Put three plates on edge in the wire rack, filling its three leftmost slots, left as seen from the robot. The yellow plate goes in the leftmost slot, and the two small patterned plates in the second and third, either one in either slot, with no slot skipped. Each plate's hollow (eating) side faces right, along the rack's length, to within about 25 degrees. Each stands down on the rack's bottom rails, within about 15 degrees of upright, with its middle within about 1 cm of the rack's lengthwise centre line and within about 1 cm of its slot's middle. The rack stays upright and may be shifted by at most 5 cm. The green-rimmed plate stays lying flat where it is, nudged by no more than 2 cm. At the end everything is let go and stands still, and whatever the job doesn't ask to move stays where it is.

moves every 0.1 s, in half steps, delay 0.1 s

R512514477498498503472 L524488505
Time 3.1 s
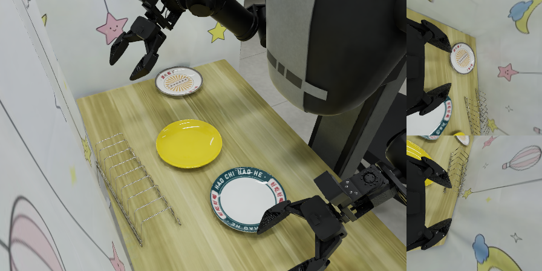C546 R440636431441558445432500573093e551626475 L527668318422556473467499594093e653595361

R524528453494496505472 L546476508
R531536451492494501476 L550480509e537434480
R533540455493496503474e558480505 L550482509e536430471
R534542453495498504483e560472519 L554480514
R544552453496496499488 L559480513
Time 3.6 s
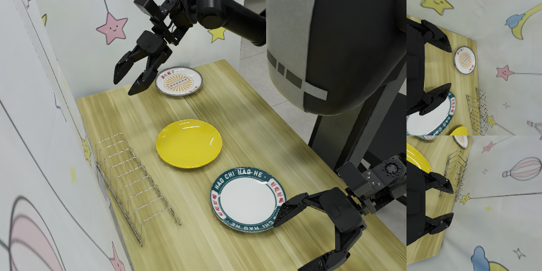C546 R444641421439552440430499571058e562623472 L537663320421556473467499594093e659583359

R542550449496494499482 L561482512
R540550448494496501485e538474520 L562484510e521420485
R540548448496496502488e531474525 L562486513e516420477
R544552450497494500483 L564494517
R543550447494494501486 L567496514
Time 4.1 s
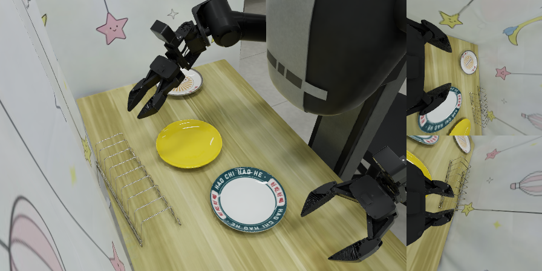C546 R453652409439547437428499569036e572617476 L551658323421555473467499594093e664564359

R540552448494496501490e510484524 L566494511
R540552448496496502500e497488535 L543498506e502460484
R542550449496494502500 L519504501e503482472
R538546451494496501500 L502502504
R525532469e482498524 L502502504
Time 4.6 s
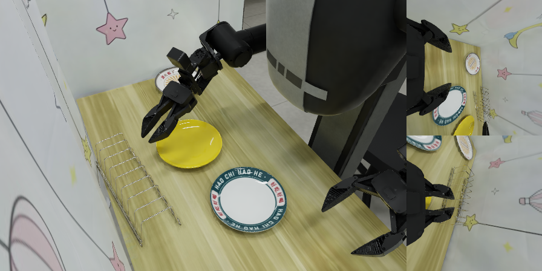C546 R461663396439542432425500567024e574615480 L560656325422556473467499594093e665554357

R519526474497496500500e470500538
R517522473498494503500
R517524473496496502500 Le501498486
R512518477e471502523 Le502498484
R508516481499498502500e463502535
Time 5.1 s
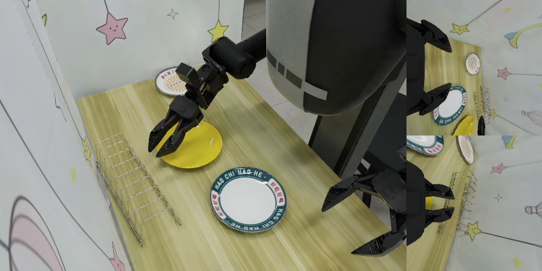C546 R465669390440539430424500565024e571615483 L560656325422556473467499594093e665554356

R510510483
R511510485497498500500
R505506489e473500520
R504508491499498502500e467500525
R507506487
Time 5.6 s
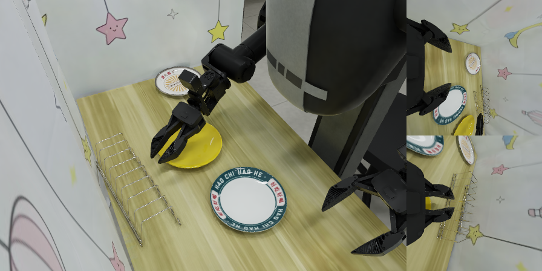C546 R467671387440537429424500565024e565615488 L560657325422556473467499594093e665554355

R508508489
R505504494
R502502497e485500511
Re485498511
hold
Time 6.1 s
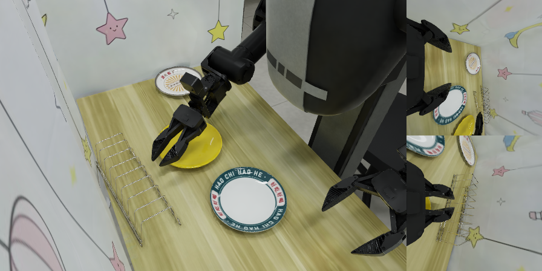C546 R468672386440537429423500564024e561615490 L561657325422556473467499594093e665554355

hold
hold
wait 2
R487506488
R473514476499502502500
R471514472
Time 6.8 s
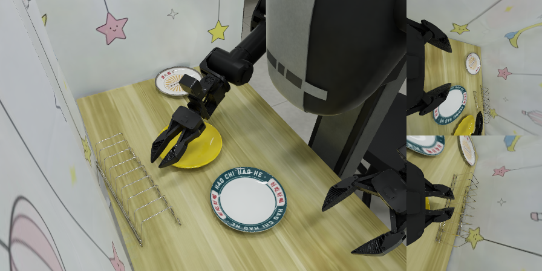C546 R465674384440536429423500564024e559617490 L561657325422556473467499594093e665554355

R479514475
R479510478e466514493
R482510480e464512496
R489506485
R497504493500500500475
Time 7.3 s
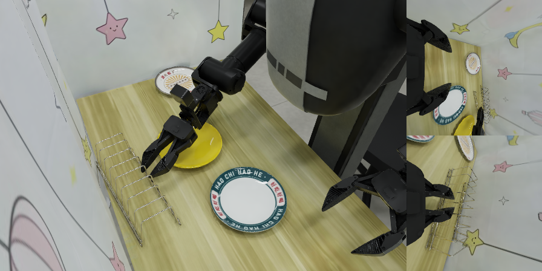C546 R461676379440536429424500564024e553621486 L561657325422556473467499594093e665554355

R500504500501502498475
R500502500501500498484
hold
hold
hold
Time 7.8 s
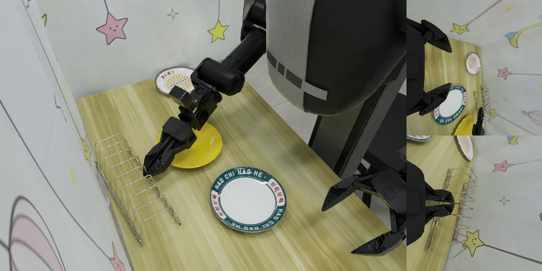C546 R460676378440536429424500565003e552621486 L561657325422556473467499594093e665554355

R506502505
R511502508
R513502509
R508502506e494494515
R507502507e491494516
R510502507
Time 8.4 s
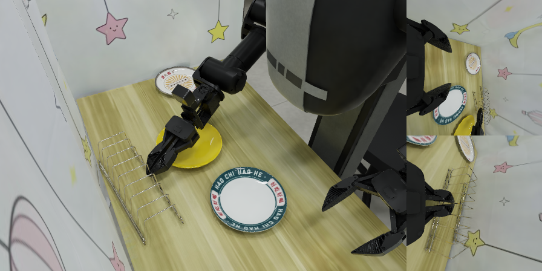C546 R462676379440536429424500564003e553620487 L561657325422556473467499594093e665554355

R511502508
R513502507
R508502506
R503502502
hold
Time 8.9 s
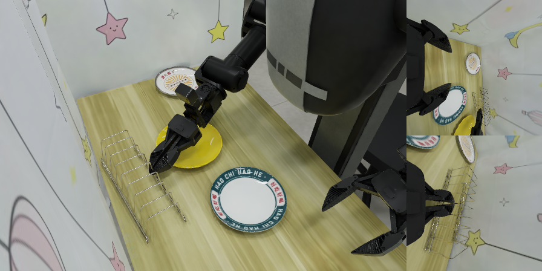C546 R464676380440536429423500564003e553619489 L561657325422556473467499594093e665554355

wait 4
R502502501500500500517
R502502501500500500517
R500500500500502500514
R500498500497502500506
R502498497
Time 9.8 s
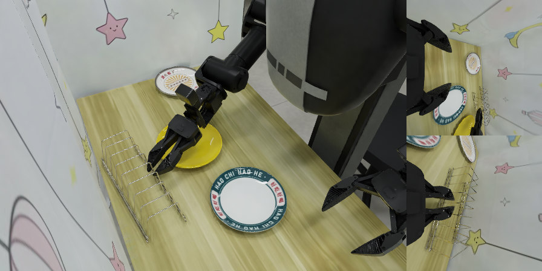C546 R464677381439536429424499565018e553619489 L561657325422556473467499594093e665554355

hold
R502496497
R501496498
R508492506
R514488515
R523482526500500500505
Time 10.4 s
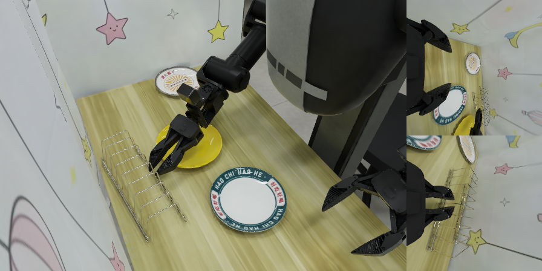C546 R466676382440536429424500565019e554618491 L561657325422556473467499594093e665554355

R526476536500500500505
R533470546505492506500
R536466553512486514500
R530470547514488515500
R532474548513486517500
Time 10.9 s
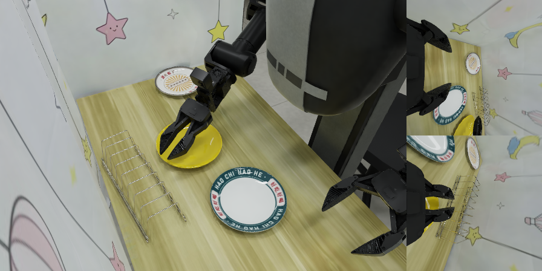C546 R473671392442537428420491560023e557608502 L561657325422556473467499594093e665554355

R535474555516484519500
R526486549515488513500
R528486547514486515500
R531484557516482519500
R523492546513486512500e506454526
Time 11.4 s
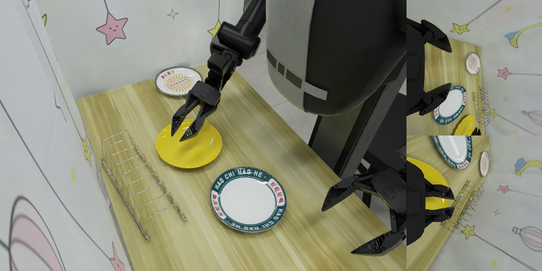C546 R481666404446538425416471546023e556595513 L561657325422556473467499594093e665554355

R523496546514486515500e506456522
R526492556518482520500
R520502544513488512500
R518502543513488512500
R524500552518482520500
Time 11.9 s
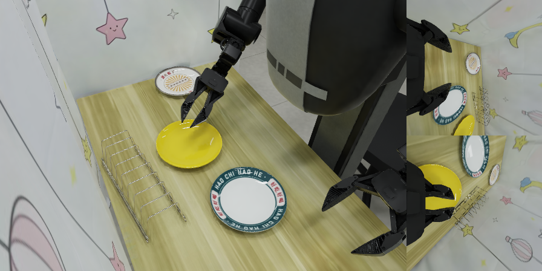C546 R487665416451541423416455530023e555583520 L561657325422556473467499594093e665554355

R529508563522478524500
R529512563524478522500
R525512558522480521500
R525512555521480522500
R524516549522478524500
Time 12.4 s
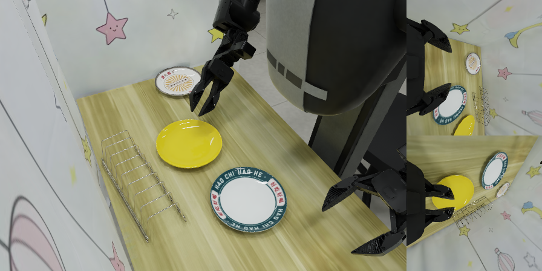C546 R494667430456546423425434504023e553572524 L561657325422556473467499594092e665554355

R522518545524478522500
R518518540522480521500
R517518537521480522500
R515520531521480522500
R511522525521480522500
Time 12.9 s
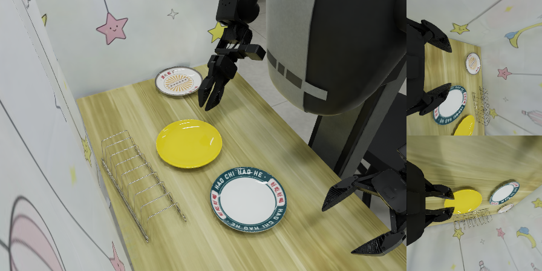C546 R500672440461553425442422476023e553566525 L561657325422556473467499594092e665554355

R505512514512488514500
R506512509512490511500
R508514506512488514500
R508514503511488513500
R504508501505494506500
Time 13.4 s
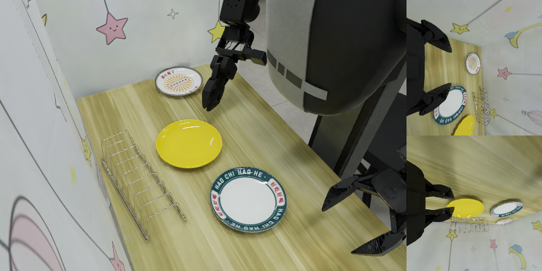C546 R502677444462557427458419458023e554565525 L561657325422556473467499594092e665554355

R501506498506494505500
R502508497507492507500
R503508492506492509500e511510495
R503510492507492507500e512510497
R502510497509494509500
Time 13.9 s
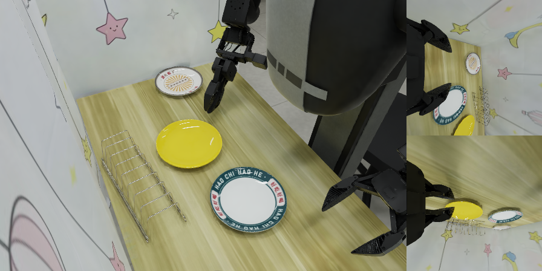C546 R503679444463559428467420450023e554566525 L561657325422556473467499594092e665554355

R500504497505496506500
R502500494
R499500494
R500500497
hold
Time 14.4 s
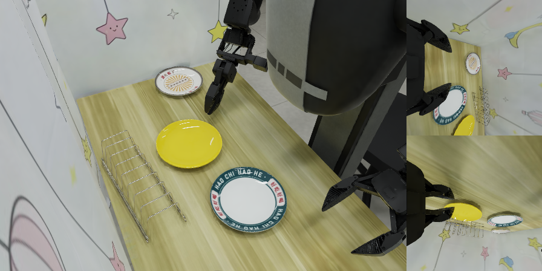C546 R503680443463561430471420447023e555568524 L561657325422556473467499594092e665554355

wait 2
R493514485
R488528472
R483528465
R483524465
R483514468
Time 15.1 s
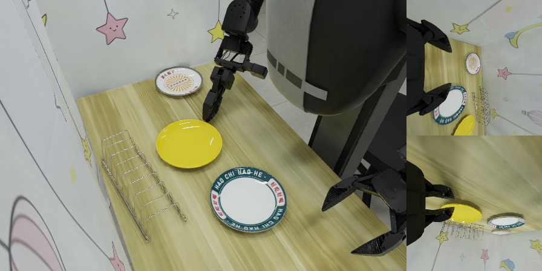C546 R501685439463561430471421446023e554574523 L561657325422556473467499594092e665554355

R485506469
R486502475
R486500475
R491498481
R495496486
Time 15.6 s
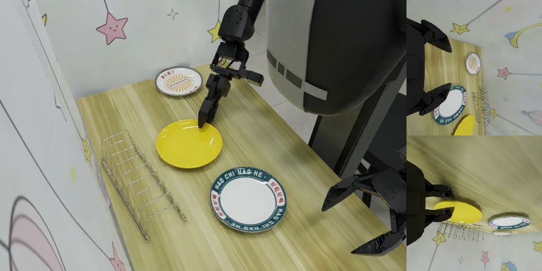C546 R497687433463561430472421446023e553580522 L561657325422556473467499594092e665554355

R497498493498500499476
R498498496500500500476
R500500497500500500484
R501500498500500500494
R501502498500500500494
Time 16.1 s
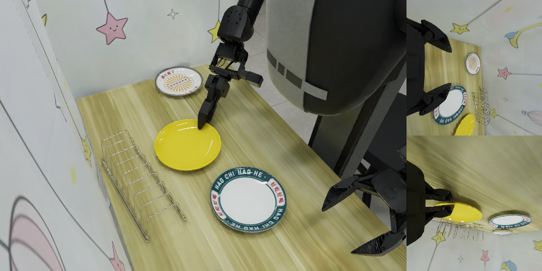C546 R497687431463560429472420447007e553580522 L561657325422556473467499594092e665554355

R500502500500500500494
R511484485488504489494
R519466470478508479494
R524458460475508477494
R522458456475510477495
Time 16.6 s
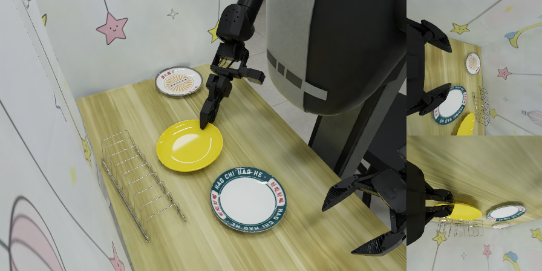C546 R500683428466557425462419456006e553580522 L561657325422556473467499594092e665554355

R520462455473510476495
R521464454472508474495
R521468454473508476495
R521470454473510476495
R522470452470510476495
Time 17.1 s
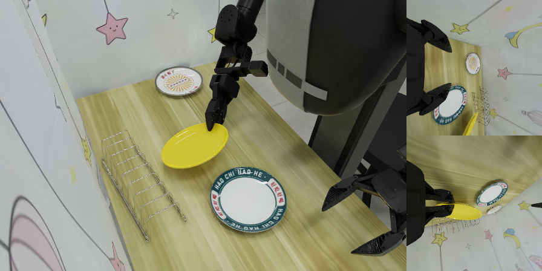C546 R505674417471545416441422479006e553582521 L561657325422556473467499594092e665554355

R521472454472510477495
R520474452473510476495
R521472451472510474495
R519474450472510474495
R518474451473510476495
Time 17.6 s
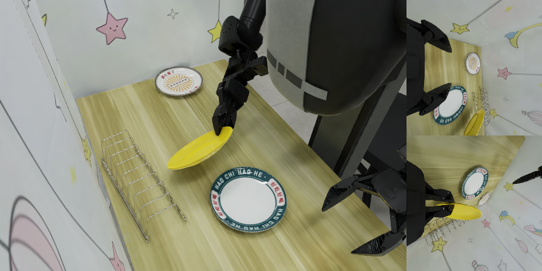C546 R511668406471530409424436503006e554588518 L561657325422556473467499594092e665554355

R518474451472508477495
R520474452470508476495
R517474453472510474495
R517474453472510474495
R517474453472510474495
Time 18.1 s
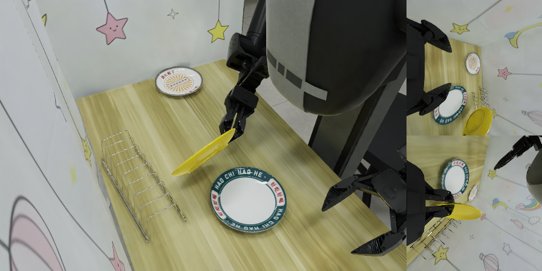C546 R515662394468514406413457523006e557597512 L561657325422556473467499594092e665554355

R514476456473510476495
R509482470483504485495
R507486473484504488495
R504484474482506487495
R507484473483506485495
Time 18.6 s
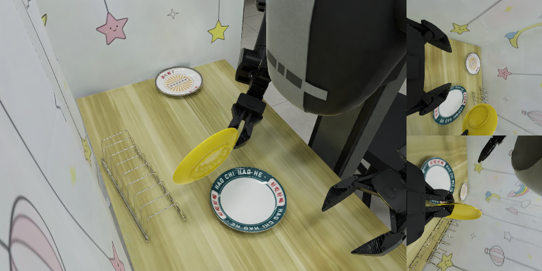C546 R518658386463503407409477535006e560603506 L561657325422556473467499594092e665554355

R503486482489504492495
R503488485490502493495
R503488485489502492495
R503488485489502492495
R502490487490502493495
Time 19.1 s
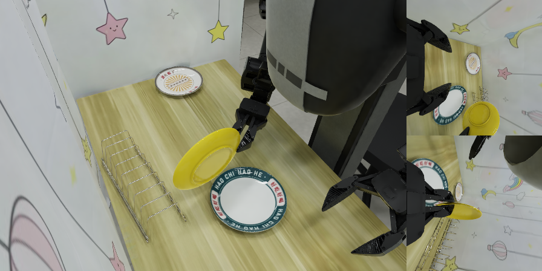C546 R519656383460498408409489539006e562607502 L561657325422556473467499594092e665554355

R502488487492502494495
R502488487492504494495
R502488487490504493495
R501492491494502495495
R499494494
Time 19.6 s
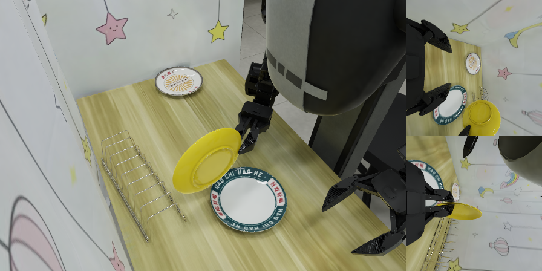C546 R519655380458495409409497542006e563609499 L561657325422556473467499594092e665554355

R498494499
R498494499
R500494497
R500494497
R498494499
R498494499
R500494497
R500494497
R498494499
R498494499
R500494497
R500494497
R498494499
R498494499
R500494497
R500494497
R498494499
R498494499
R500494497
R500494497
R498494499
R498494499
R500494497
R483492483499502502495
R466490468499504502495
R448484460498504499495
R442488461501502496495
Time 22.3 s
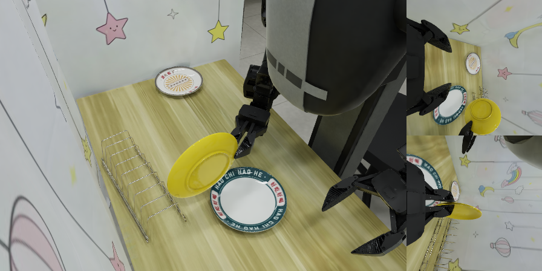C546 R515656376457496410410497544006e563610497 L561657325422556473467499594092e665554355

R438490463501500496495
R438490463501500496495
R435488463501502496495
R441486465500502497495
R459486475
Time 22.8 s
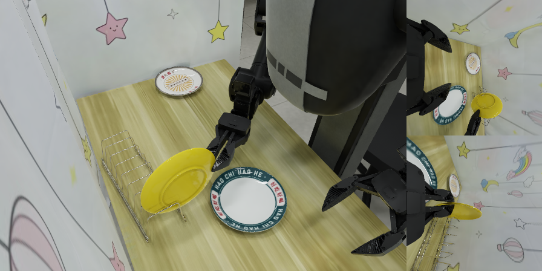C546 R502657367456502410410501544006e559615493 L561657325422556473467499594092e665554355

R467492481498500499495
R468498482
R467494484498500499495
R478494489
R484498491
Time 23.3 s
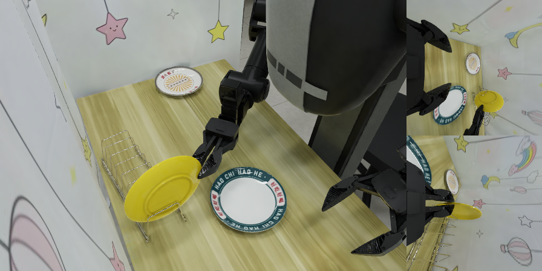C546 R494657363457504410410503544006e555618490 L561657325422556473467499594092e665554355

R486500492
R486502492
R489498495
R492498494
R492498494
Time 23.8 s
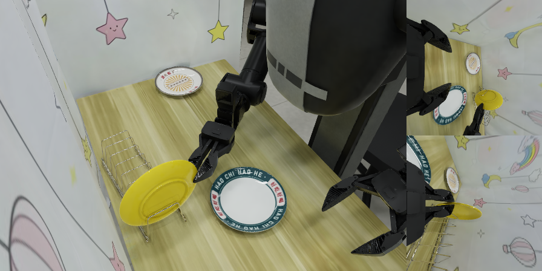C546 R492659361457504410410503544006e554620488 L561657325422556473467499594092e665554355

R492500494
R492500494
R494496495
R495492496
R497492498
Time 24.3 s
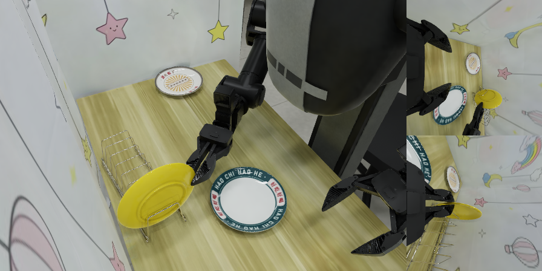C546 R491661361456504410410502544006e553621486 L561657325422556473467499594092e665554355

R497492498
R497492498
R497490498
R498490499
R498492499
R498494499
R498494499
R498494499
R498494499
R498494499
R498494499
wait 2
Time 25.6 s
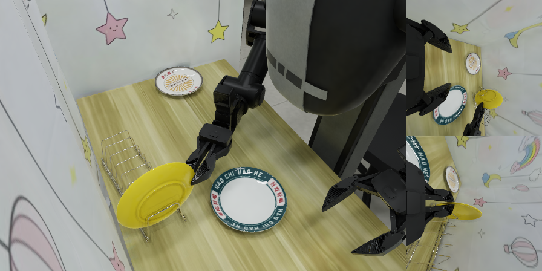C546 R491660360456503410410503544006e553621486 L561657325422556473467499594092e665554355

hold
hold
R500500500501500498515
R500500500501500498515
R502502501502500501513
R502510504503500500505
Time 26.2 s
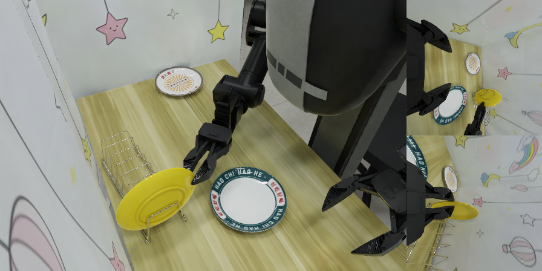C546 R490658360456502410410503544016e553621486 L561657325422556473467499594092e665554355

R502510504
R502510504
R500508503
R500508503
R506504512
R512504524
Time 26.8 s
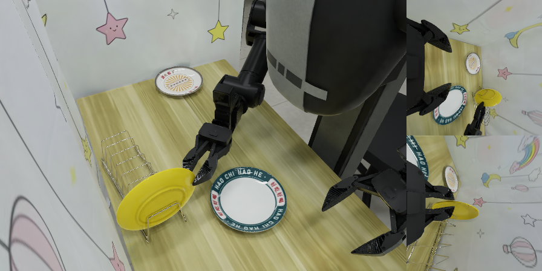C546 R490659360456503410410503544019e554620487 L561657325422556473467499594092e665554355

R521504540
R525502550
R527500562510502503500
R527496569518502506500
R526492563520500507500
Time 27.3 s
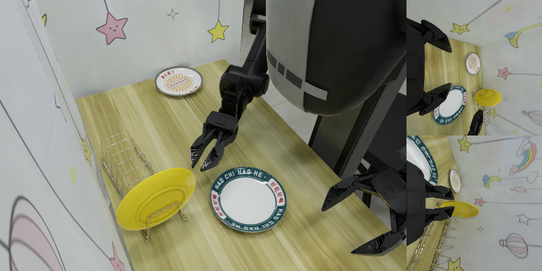C546 R495658372456506411410499544019e557614495 L561657325422556473467499594092e665554355

R519500566520500507500
R513502571519502508500
R509508576520502507500
R506508554515500503500
R506506554514500505505
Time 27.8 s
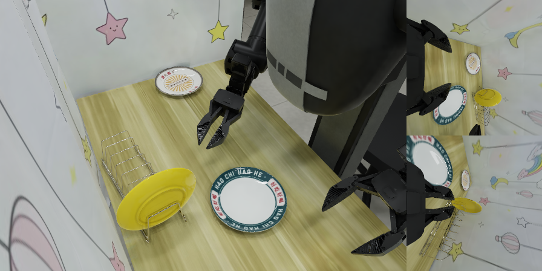C546 R499657388454517413411486544019e559600509 L561657325422556473467499594092e665554355

R505506565517502507505
R507510576520502507500
R506508554515500503500
R505508555515500503500
R502508566517500507500
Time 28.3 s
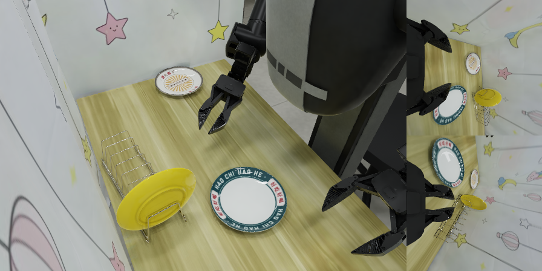C546 R499658402452525416413476542023e558588517 L561657325422556473467499594092e665554355

R504512577521500508500e512442521
R503508554515500506500e513458512
R505508555514502505500
R502508566517502507500
R504512577521502508500
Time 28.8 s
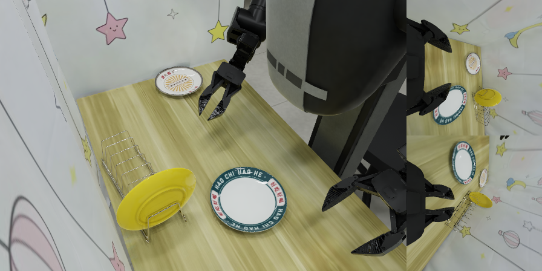C546 R500659417450533420415465539023e559577521 L561657325422556473467499594092e665554355

R503508554514500505500
R504508552515500503500
R501512567520502507500
R503514578521502508500
R503510557515502506500
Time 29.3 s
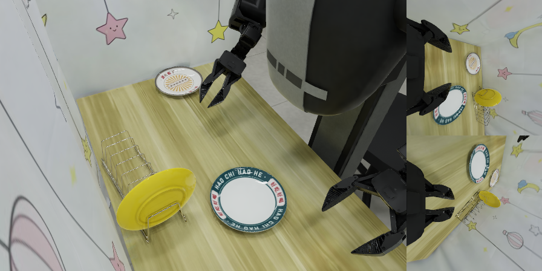C546 R500661433446542426418454534023e561566523 L561657325422556473467499594092e665554355

R503512557516502505500
R502512568520500507500
R503514578521502508500
R502512556515502506500e522480494
R502512556516502505500e523482492
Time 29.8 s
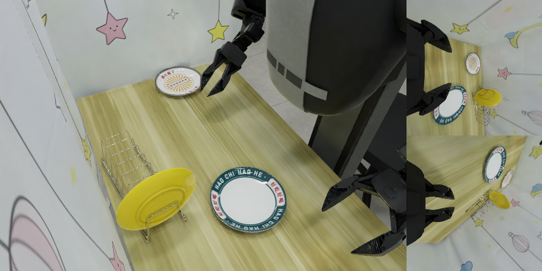C546 R500663448443548434421444527023e564558523 L561657325422556473467499594092e665554355

R501512567520502507500
R503516581523502509500
R502514558515500506500
R502514558516502505500
R504514567521502508500
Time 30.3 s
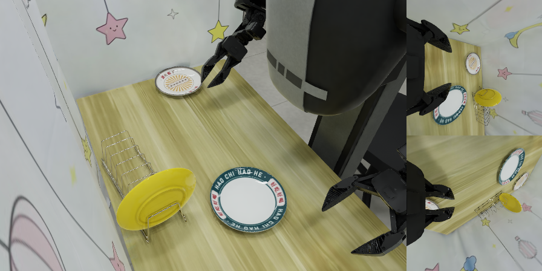C546 R500666462439554442425436519023e568554521 L561657325422556473467499594092e665554355

R504520580526502509500
R503514557516502505500
R503514554517502507500
R505518565523502509500
R505522578526502509500
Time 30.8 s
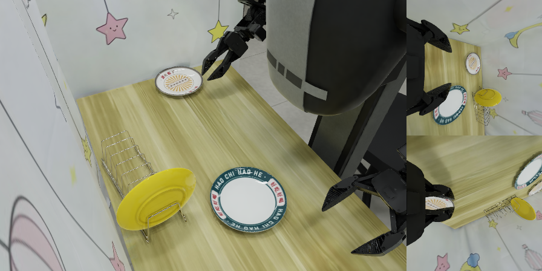C546 R501669477435558452430429508023e571552520 L561657325422556473467499594092e665554355

R502512548515502506500
R504516550517502507500e521510488
R505520555520502510500
R505522561521502508500
R505514538514502505500
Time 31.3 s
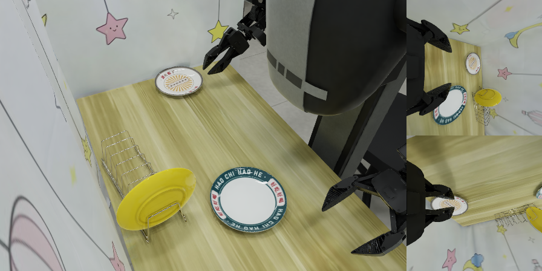C546 R502674491430561463436423496023e575553517 L561657325422556473467499594092e665554355

R506514529512502504500
R507516525514502505500
R508516523511502505500
R507514517508500503500
R507512517508500503500
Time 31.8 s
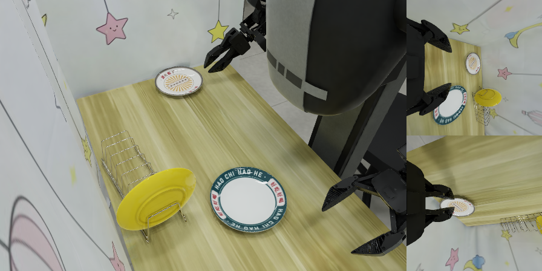C546 R503677498426561470440421488023e578556515 L561657325422556473467499594092e665554355

R505508514508500503500
R506510512506502502500
R505508511
R505508511504500501500
R505508511506500502500
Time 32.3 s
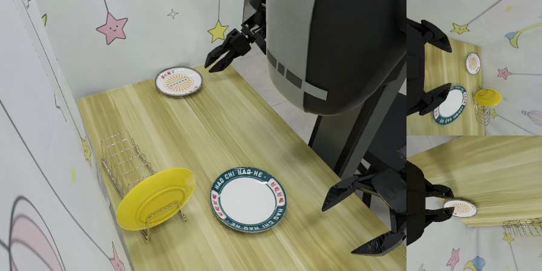C546 R503679501425561474441421484023e579557515 L561657325422556473467499594092e665554355

R504506508
R505504504
R503502502
hold
hold
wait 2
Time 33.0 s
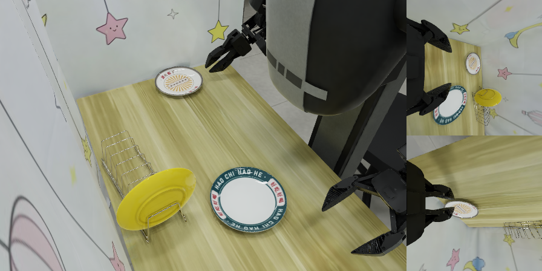C546 R504679502424561475442420483023e579559514 L561657325422556473467499594092e665554355

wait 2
R488516499
R475532497
R466534493502502501500
R466530493
R468518489
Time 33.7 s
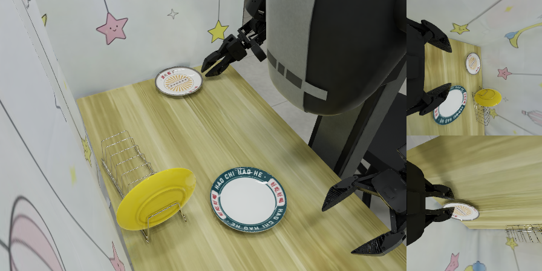C546 R499685502424561476442421482023e578564515 L561657325422556473467499594092e665554355

R470510491
R473504493
R474500491
R480498493
R484498495
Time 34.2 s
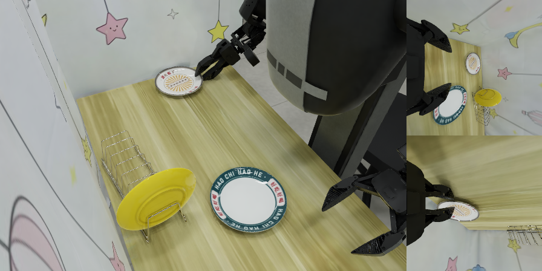C546 R494687500424561477442421483023e576568515 L561657325422556473467499594092e665554355

R491498499500500500477
R494498501500500500477
R494496501500500500484
R497500500500500500495
R499500502500500500495
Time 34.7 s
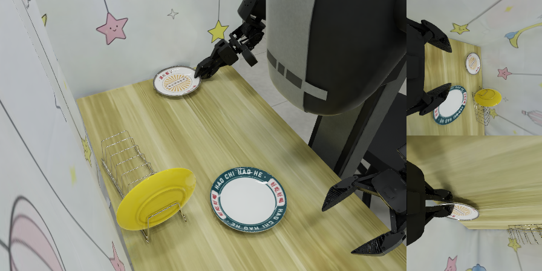C546 R492687499424561476442420483005e576568516 L561657325422556473467499594092e665554355

R499500502500500500495
R501474468486498495495
R500450436471496489495
R502448425469494488495
R504460434476494492495
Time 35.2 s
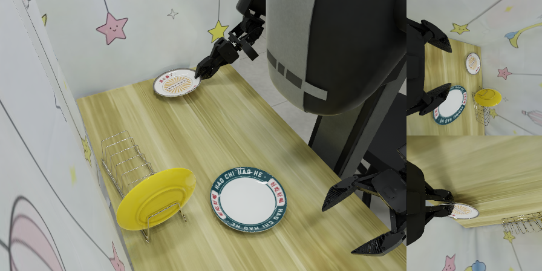C546 R493681491428561467438422493005e575564517 L561657325422556473467499594092e665554355

R508468431477496491495
R503478458485498494496
R503478455485496497496
R508478441480496493495
R510474425476496492495
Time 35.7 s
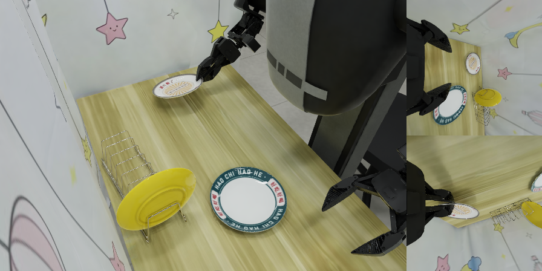C546 R495674475433558454432426505005e573560518 L561657325422556473467499594092e665554355

R509484450484498495495
R509486450485498494496
R510482435479496492495
R511476419474496491495
R509484447484498495495
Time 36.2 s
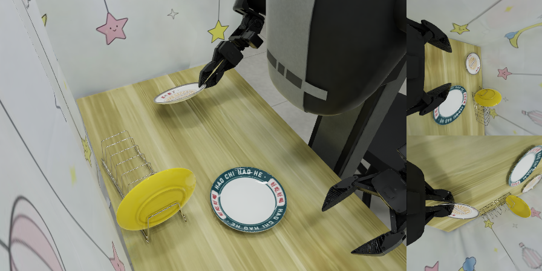C546 R497671462437554444428432515005e571560519 L561657325422556473467499594092e665554355

R510484445484496495495
R510484435479496492495
R512480422474496491496
R507484446482498494495e502520497
R508486444482498494496e504522495
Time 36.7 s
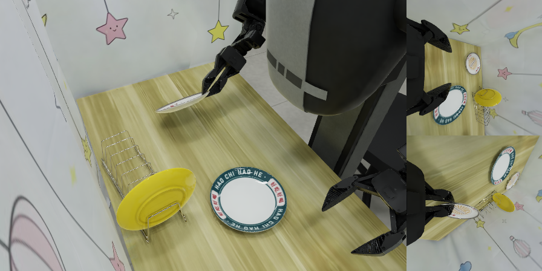C546 R500667448442548434424440524005e569564520 L561657325422556473467499594092e665554355

R510484435477498494496
R513482423476496492495
R509488450484496495496
R509486447482496494495
R510488435479498492495
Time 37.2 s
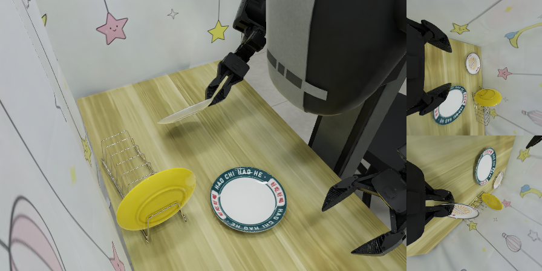C546 R503664434446540426420449531005e568570519 L561657325422556473467499594092e665554355

R515484422474496491496
R509488450484498495496
R508490451484498495496
R510488438477498494496
R513484423473496490496
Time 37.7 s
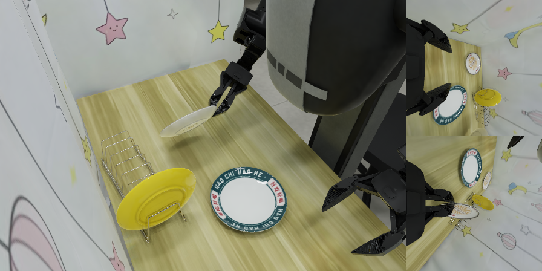C546 R505662420449530419416460538005e567579517 L561657325422556473467499594092e665554355

R512486425473496490495
R512486425471496492496
R510488428474496491496
R510488428474496491495
R510488431473496493495e504558456
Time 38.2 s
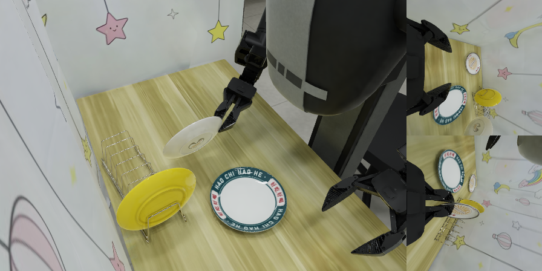C546 R509660402454515412412477542005e565593511 L561657325422556473467499594092e665554355

R509490440476498492496e503552458
R503494462486500495496
R502494470488498496496
R504494471485498497496
R503494472487498498496
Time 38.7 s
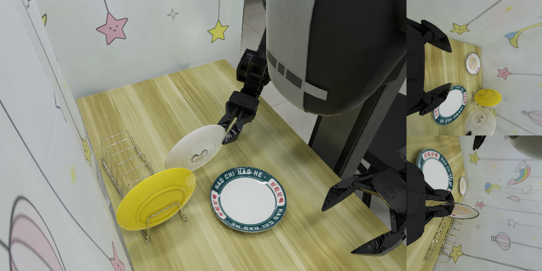C546 R511658390456503410411489544005e565603503 L561657325422556473467499594092e665554355

R502494477490498497496
R501494481492498497496
R502494484492500497496
R501494488494500498496
R501496488494498498496
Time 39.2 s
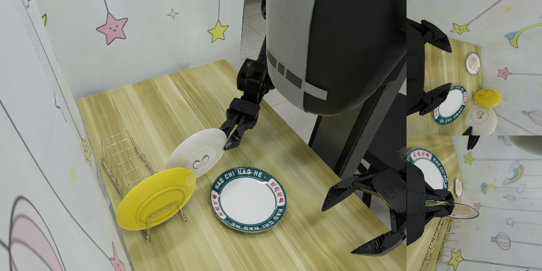C546 R511658386457498410410494543005e564608499 L561657325422556473467499594092e665554355

R501494488493498500496
R502494487493500500496
R501496491
R500496497
R498494499
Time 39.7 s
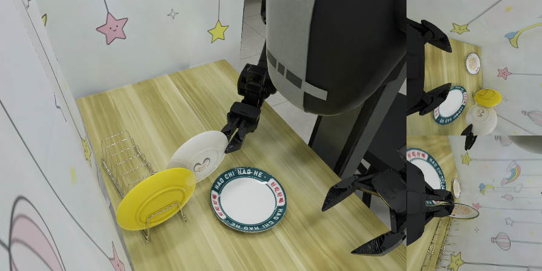C546 R512658383457495410410497543005e563610497 L561657325422556473467499594092e665554355

R500494500
R500494500
R500494500
R500494500
R500494500
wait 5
R481502489501502498496
R464504479500504497496
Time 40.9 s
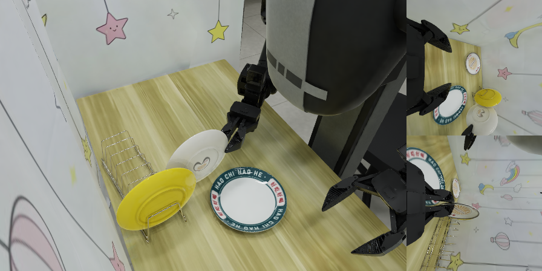C546 R511658383457495410410497543005e563610496 L561657325422556473467499594092e665554355

R449500468501502496496
R445504463505500494496
R444500462504500495496
R444498465502500494496
R444500465502500494496
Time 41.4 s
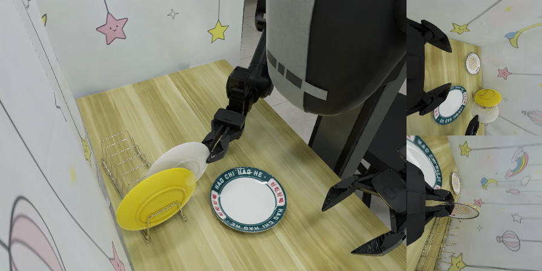C546 R499659376456500410410501544005e559614494 L561657325422556473467499594092e665554355

R450498466504500495496
R465498477
R471500482501500498496e496512482
R473508483e496512482
R471506486501502498496
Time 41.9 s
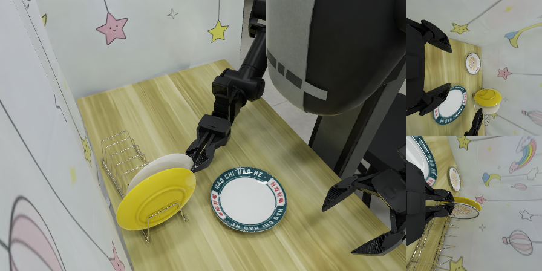C546 R490660369456504410410503544005e556617491 L561657325422556473467499594092e665554355

R481506492
R487508493
R489510495
R489510495
R492508497
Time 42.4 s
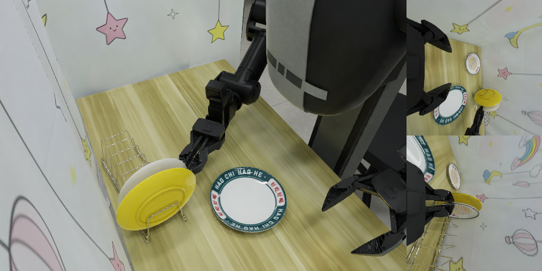C546 R486662367456505410410504544005e554619488 L561657325422556473467499594092e665554355

R492508497
R494508495
R492508494
R494508495
R496506495e487502501
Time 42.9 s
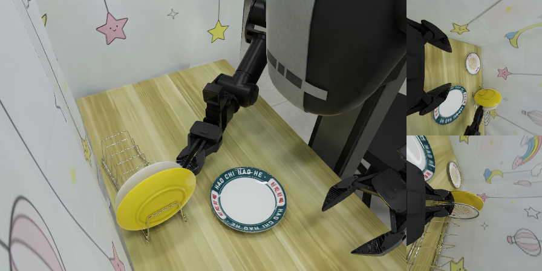C546 R484664367456505411411504545005e553621487 L561657325422556473467499594092e665554355

R500502497e488500503
hold
hold
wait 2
R498500499500500500515
R498500499500500500515
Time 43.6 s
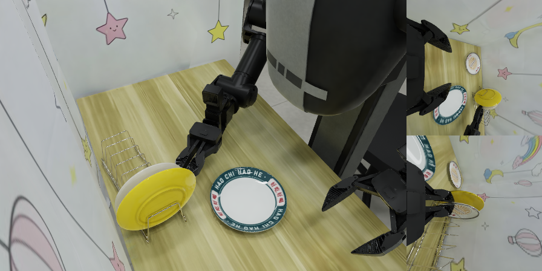C546 R484664366456505410411504545005e551621487 L561657325422556473467499594092e665554355

R500500500500500500513
R500502500501500498506
hold
R502504501
R502506501
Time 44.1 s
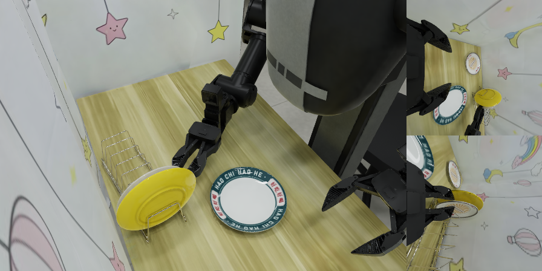C546 R483663366456504410411504545019e551621487 L561657325422556473467499594092e665554355

R502506501
R508504513
R514504522
R521504540
R522502551
R526504553509494511500
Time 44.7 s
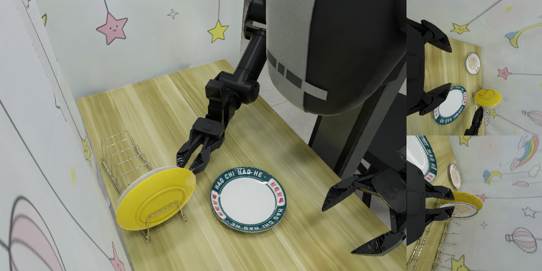C546 R487663371456504410410504544019e552618491 L561657325422556473467499594092e665554355

R528504550516486522500
R525504533520484527500
R524506518521484530500
R524508498519484528500
R521510491520484527500
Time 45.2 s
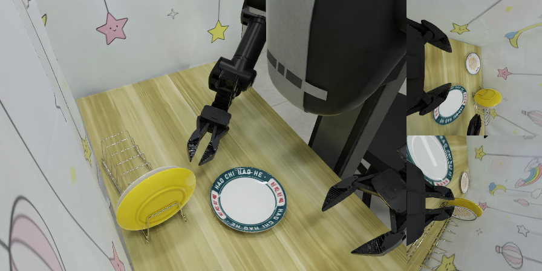C546 R495664378468509406407476530019e550613499 L561657325422556473467499594092e665554355

R519508477519482528500
R518508468519482528505
R518512458519484528505e498512486
R521510454519484528500e500516480
R519510450519484528500
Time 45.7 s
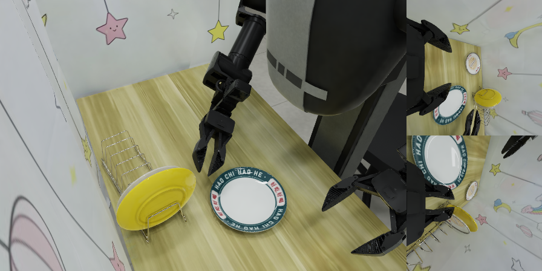C546 R500666371478519404413451510022e547614499 L561657325422556473467499594092e665554355

R517510446517482527500
R516512440517482527500
R515512439518482530500
R516510437516482529500
R513512438517484527500
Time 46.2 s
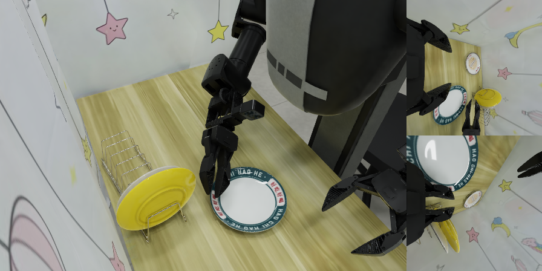C546 R505671355488532406431429485023e544620490 L561657325422556473467499594092e665554355

R511514437519484528500
R512512435517482527500
R510512438517482527500
R506516440518484530500
R508516441518484530500
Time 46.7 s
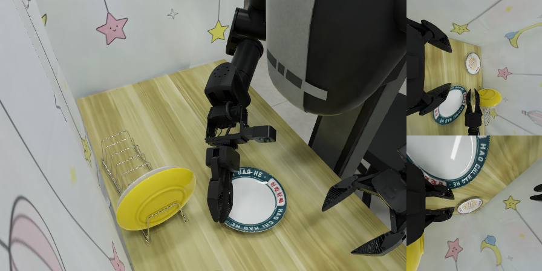C546 R508674342493544410453419465023e539625480 L561657325422556473467499594092e665554355

R508516449517484525500
R503508468511490515500
R499508474509492514500
R500514476511490515500
R500510476508492516500e469504475
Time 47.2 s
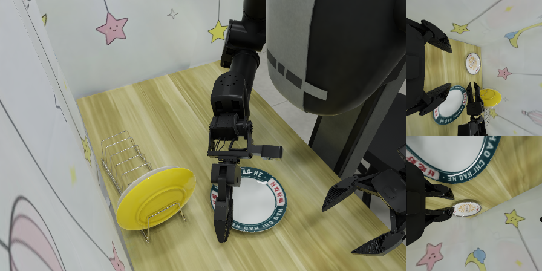C546 R510678332494553415473417450023e534629470 L561657325422556473467499594092e665554355

R500508483508494513500e471502482
R502508487509492511500
R498508489507494510500
R498506489506494509500
R500508490506494509500
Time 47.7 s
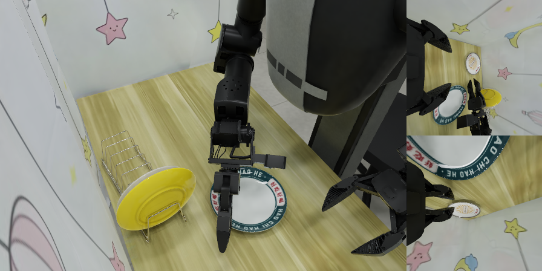C546 R510679328493558419486419444023e529629465 L561657325422556473467499594092e665554355

R498506489507496510500
R500508490507496510500
R500504493504498505500e476498492
R497504498e477496498
hold
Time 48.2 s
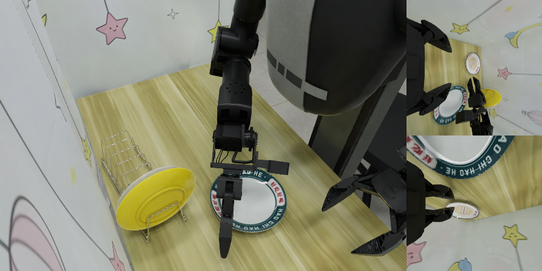C546 R510680326492561421493421440023e526629462 L561657325422556473467499594092e665554355

hold
R498504503
R498504503
hold
hold
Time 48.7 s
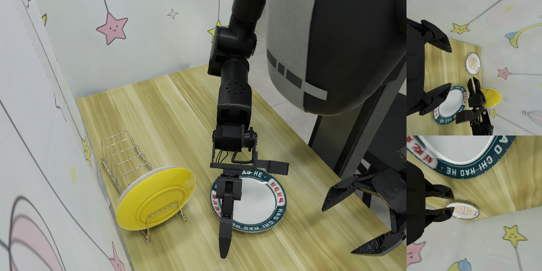C546 R510680326492561421493421440023e524629461 L561657325422556473467499594092e665554355

hold
R498516486
R498528472
R497528463
R497524463
R496514468e479498465
R498506469e473496468
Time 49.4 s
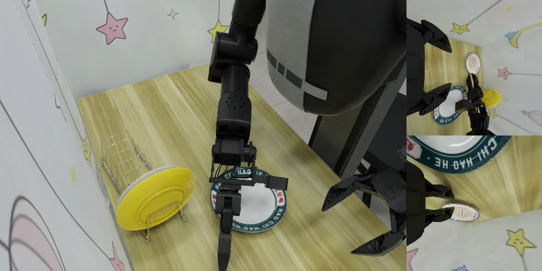C546 R509686319492561421492421439023e524630455 L561657325422556473467499594092e665554355

R497500470
R497500473
R497500483
R498500489
R500500493500498500476e485496494
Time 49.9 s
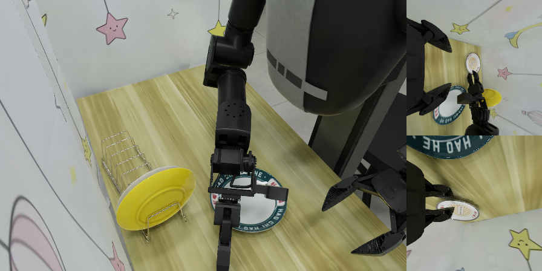C546 R508687314492561421493421439023e521629449 L561657325422556473467499594092e665554355

R501498496500498500476e484496498
R498498499499500502484
R500500500500500500495
R500502503500500500495
R500502503500500500495
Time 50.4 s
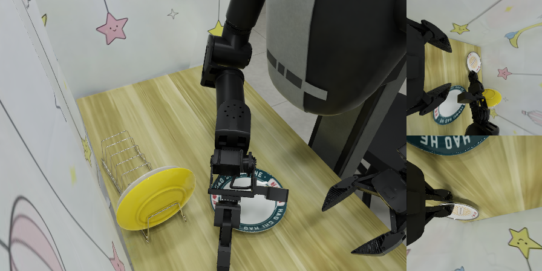C546 R509687313492560421493420440005e520629449 L561657325422556473467499594092e665554355

R518474520494506488495
R537448537485512477495
R540450551483514475495
R532460558484512478495
R523470556486510482495e517492572
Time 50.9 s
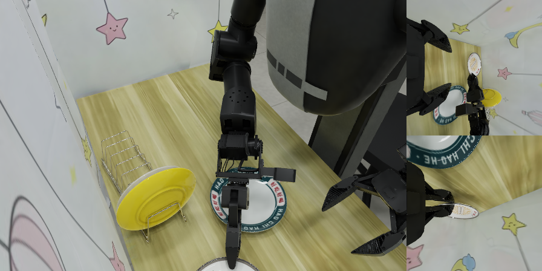C546 R515679320494554416478417448005e525629460 L561657325422556473467499594092e665554355

R521476560486510482495e516488573
R523478564486510482495
R527482569487510481495
R512488541493508490495
R510490541493508490495
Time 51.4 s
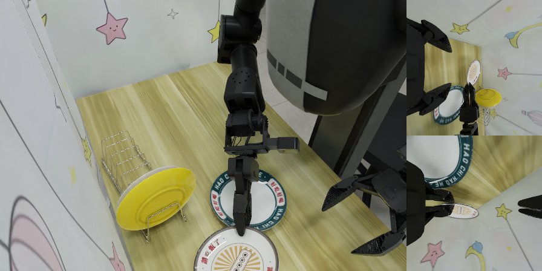C546 R521674336494545411461417460005e530626478 L561657325422556473467499594092e665554355

R512482555486510485495
R519488573488510482495
R513492544494506488495
R510490541491506489495
R507486555486508485495
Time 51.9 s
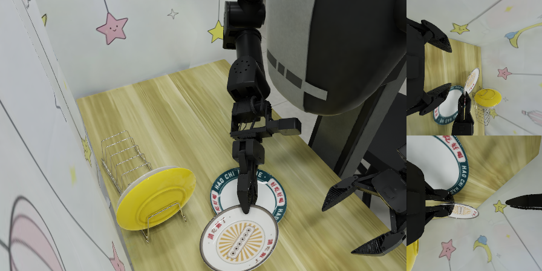C546 R524671348493538408449419471005e534620491 L561657325422556473467499594092e665554355

R513494574488510482495
R512490573486510482495
R512490573486510482495
R506496566488510482496
R506496566487510481495
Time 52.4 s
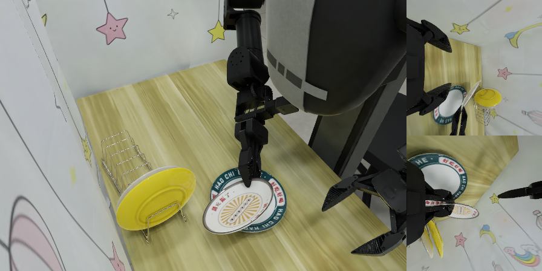C546 R527669365490527404434426486005e534610504 L561657325422556473467499594092e665554355

R504494570485512479495
R503500561490510483495
R501498560488510482495
R498492565484514478495
R496500549491510486495
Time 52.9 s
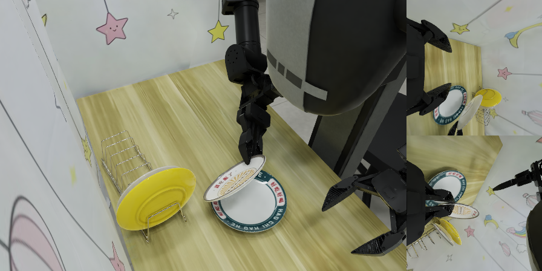C546 R528666381484516403421438503005e533603511 L561657325422556473467499594092e665554355

R494498545490508483495
R487486552480512476495
R480494555482516474495
R477496545483516473495
R472488532480514473495
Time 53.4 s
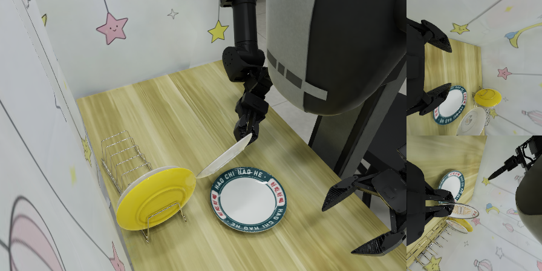C546 R525664394475506404412457520005e532600513 L561657325422556473467499594092e665554355

R465488521480514473495
R454484502480516473495
R452482488480514476495
R469484488488508486495
R476490485491506491495e509510491
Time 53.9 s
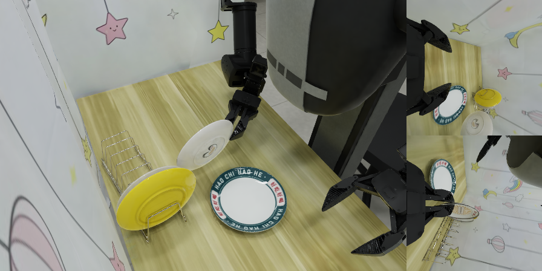C546 R515660397463498407409483537005e532604510 L561657325422556473467499594092e665554355

R478488482493504490495e511512491
R474488481493506493495
R477488484494504495495
R483488485494502495495
R485490489495502496495
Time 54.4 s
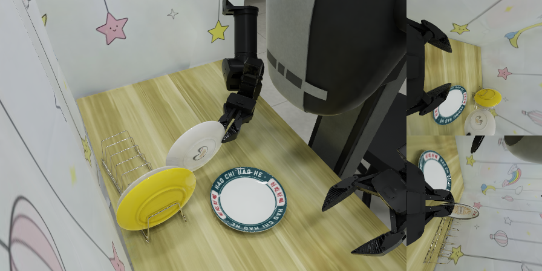C546 R510659393459496409409492541005e534606508 L561657325422556473467499594092e665554355

R491492489497502498495
R491492489497502498496
R493490490495502496495
R491492491
R494492491497500498495
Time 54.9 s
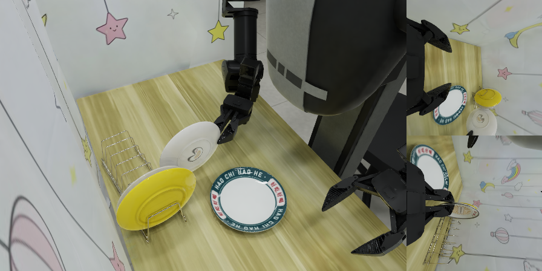C546 R507658392457495410410495543005e534607507 L561657325422556473467499594092e665554355

R495492494
R499494494
R500494497
R500496497
R500496497
R501496498
R501496498
R500496497
R500496497
R501496498
R501496498
R500496497
R500496497
R501496498
R501496498
R500496497
R500496497
R501496498
R501496498
R500496497
R500496497
R501496498
R501496498
R500496497
R500496497
R482496487498502499496
R463498476498504499496
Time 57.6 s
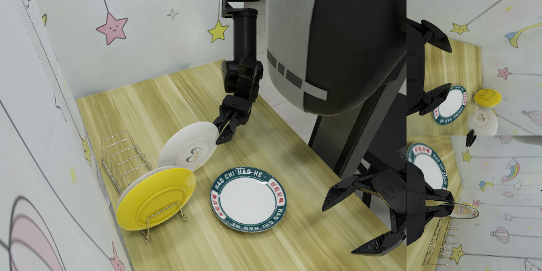C546 R506658391456496410410497544005e533608506 L561657325422556473467499594092e665554355

R450496466500504497496
R445496463502502494495
R445494463502500494496
R445494463502498494496
R447496464502498494496
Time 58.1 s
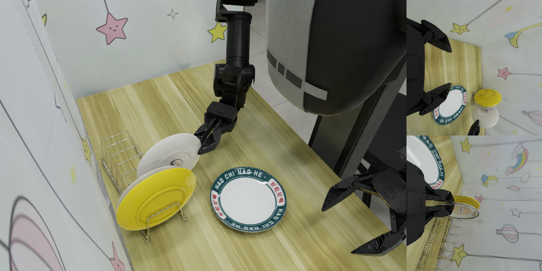C546 R493660383454501411411500546005e529610504 L561657325422556473467499594092e665554355

R452494468501500496495e489510487
R466492475e500508490
R470494481498502499496
R473500483
R473500486500500500496
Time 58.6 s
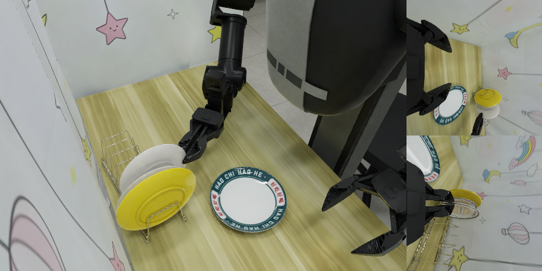C546 R485661377455504411411503545005e526612501 L561657325422556473467499594092e665554355

R481500492
R486498492
R487502493
R487504493
R489500495
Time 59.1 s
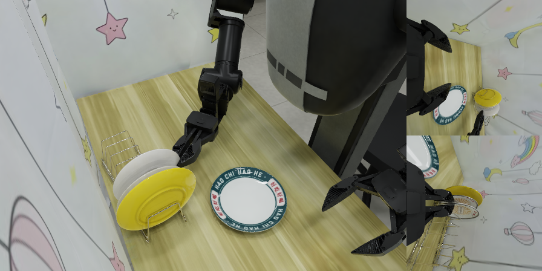C546 R481663375455505411411503545005e525613500 L561657325422556473467499594092e665554355

R490498493
R492500494
R492502494
R491504496
R492502497
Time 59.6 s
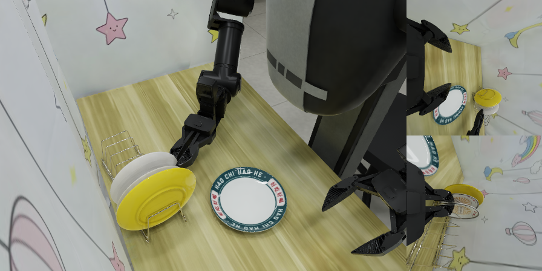C546 R480664374455505411411503545005e525614498 L561657325422556473467499594092e665554355

R497498498
hold
hold
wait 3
R498498499500500500515
R498498499500500500515
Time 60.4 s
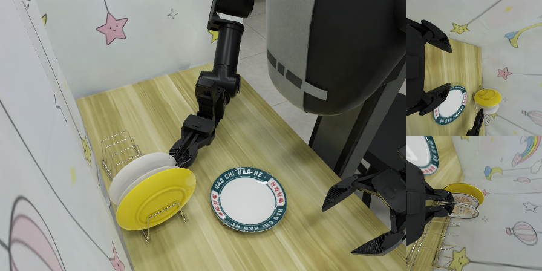C546 R479664374455505411411503545005e525615497 L561657325422556473467499594092e665554355

R499498502500500500513
R499500502500500500506
hold
hold
hold
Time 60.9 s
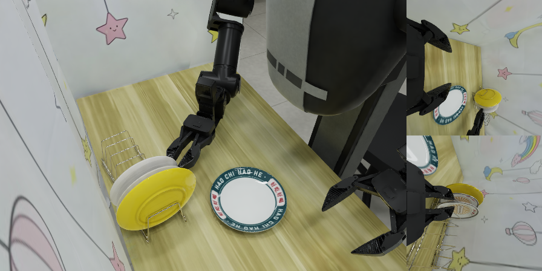C546 R479664373455504411411503545019e525614498 L561657325422556473467499594092e665554355

hold
R508500520
R518498540
R529500553
R531498549
R523498534
R520496524501500498526
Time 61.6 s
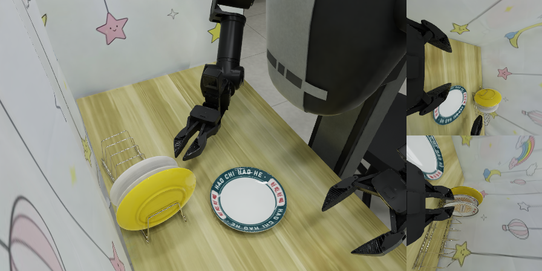C546 R484663383455504411411503545019e526610503 L561657325422556473467499594092e665554355

R518490523500500500526
R519492521500500500520
R515496516500500500507
R512496514
R509496511
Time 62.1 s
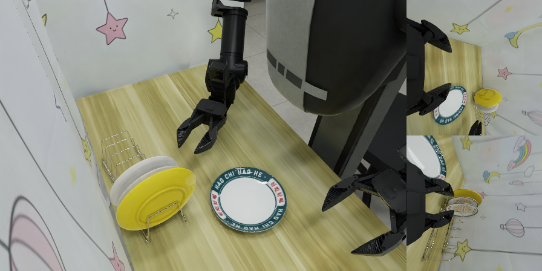C546 R488662388455505411411504545044e527607507 L561657325422556473467499594092e665554355

R509496509
R509496509
R509496509
R509496509
R505496506e511496505
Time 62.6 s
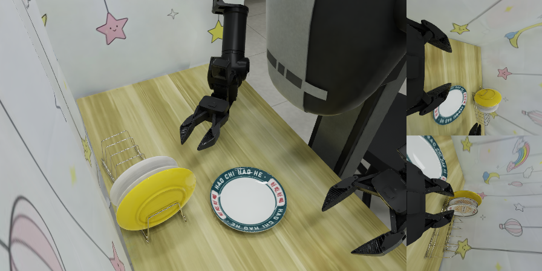C546 R490661390455505411411503545044e528605508 L561657325422556473467499594092e665554355

Re510498503
hold
hold
hold
hold
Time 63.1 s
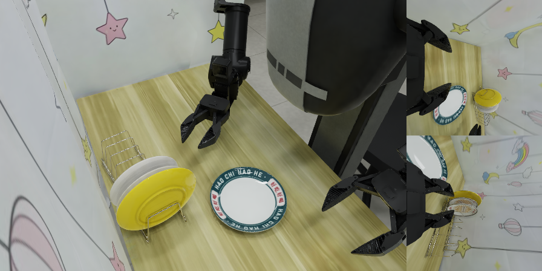C546 R490660391455505411411503545044e529605509 L561657325422556473467499594092e665554355

hold
hold
hold
hold
hold
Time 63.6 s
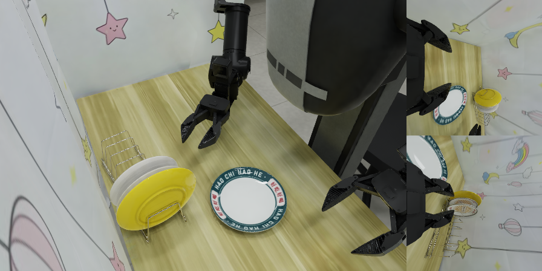C546 R490660391455505411411503545044e529605509 L561657325422556473467499594092e665554355

hold
hold
hold
hold
hold
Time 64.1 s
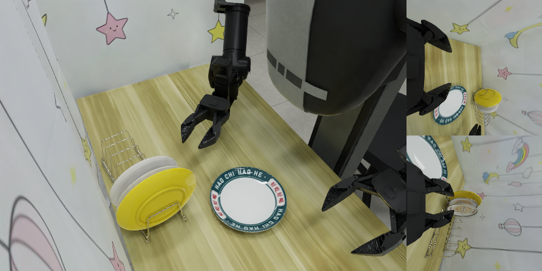C546 R490660391455505411411503545044e529605509 L561657325422556473467499594092e665554355

done
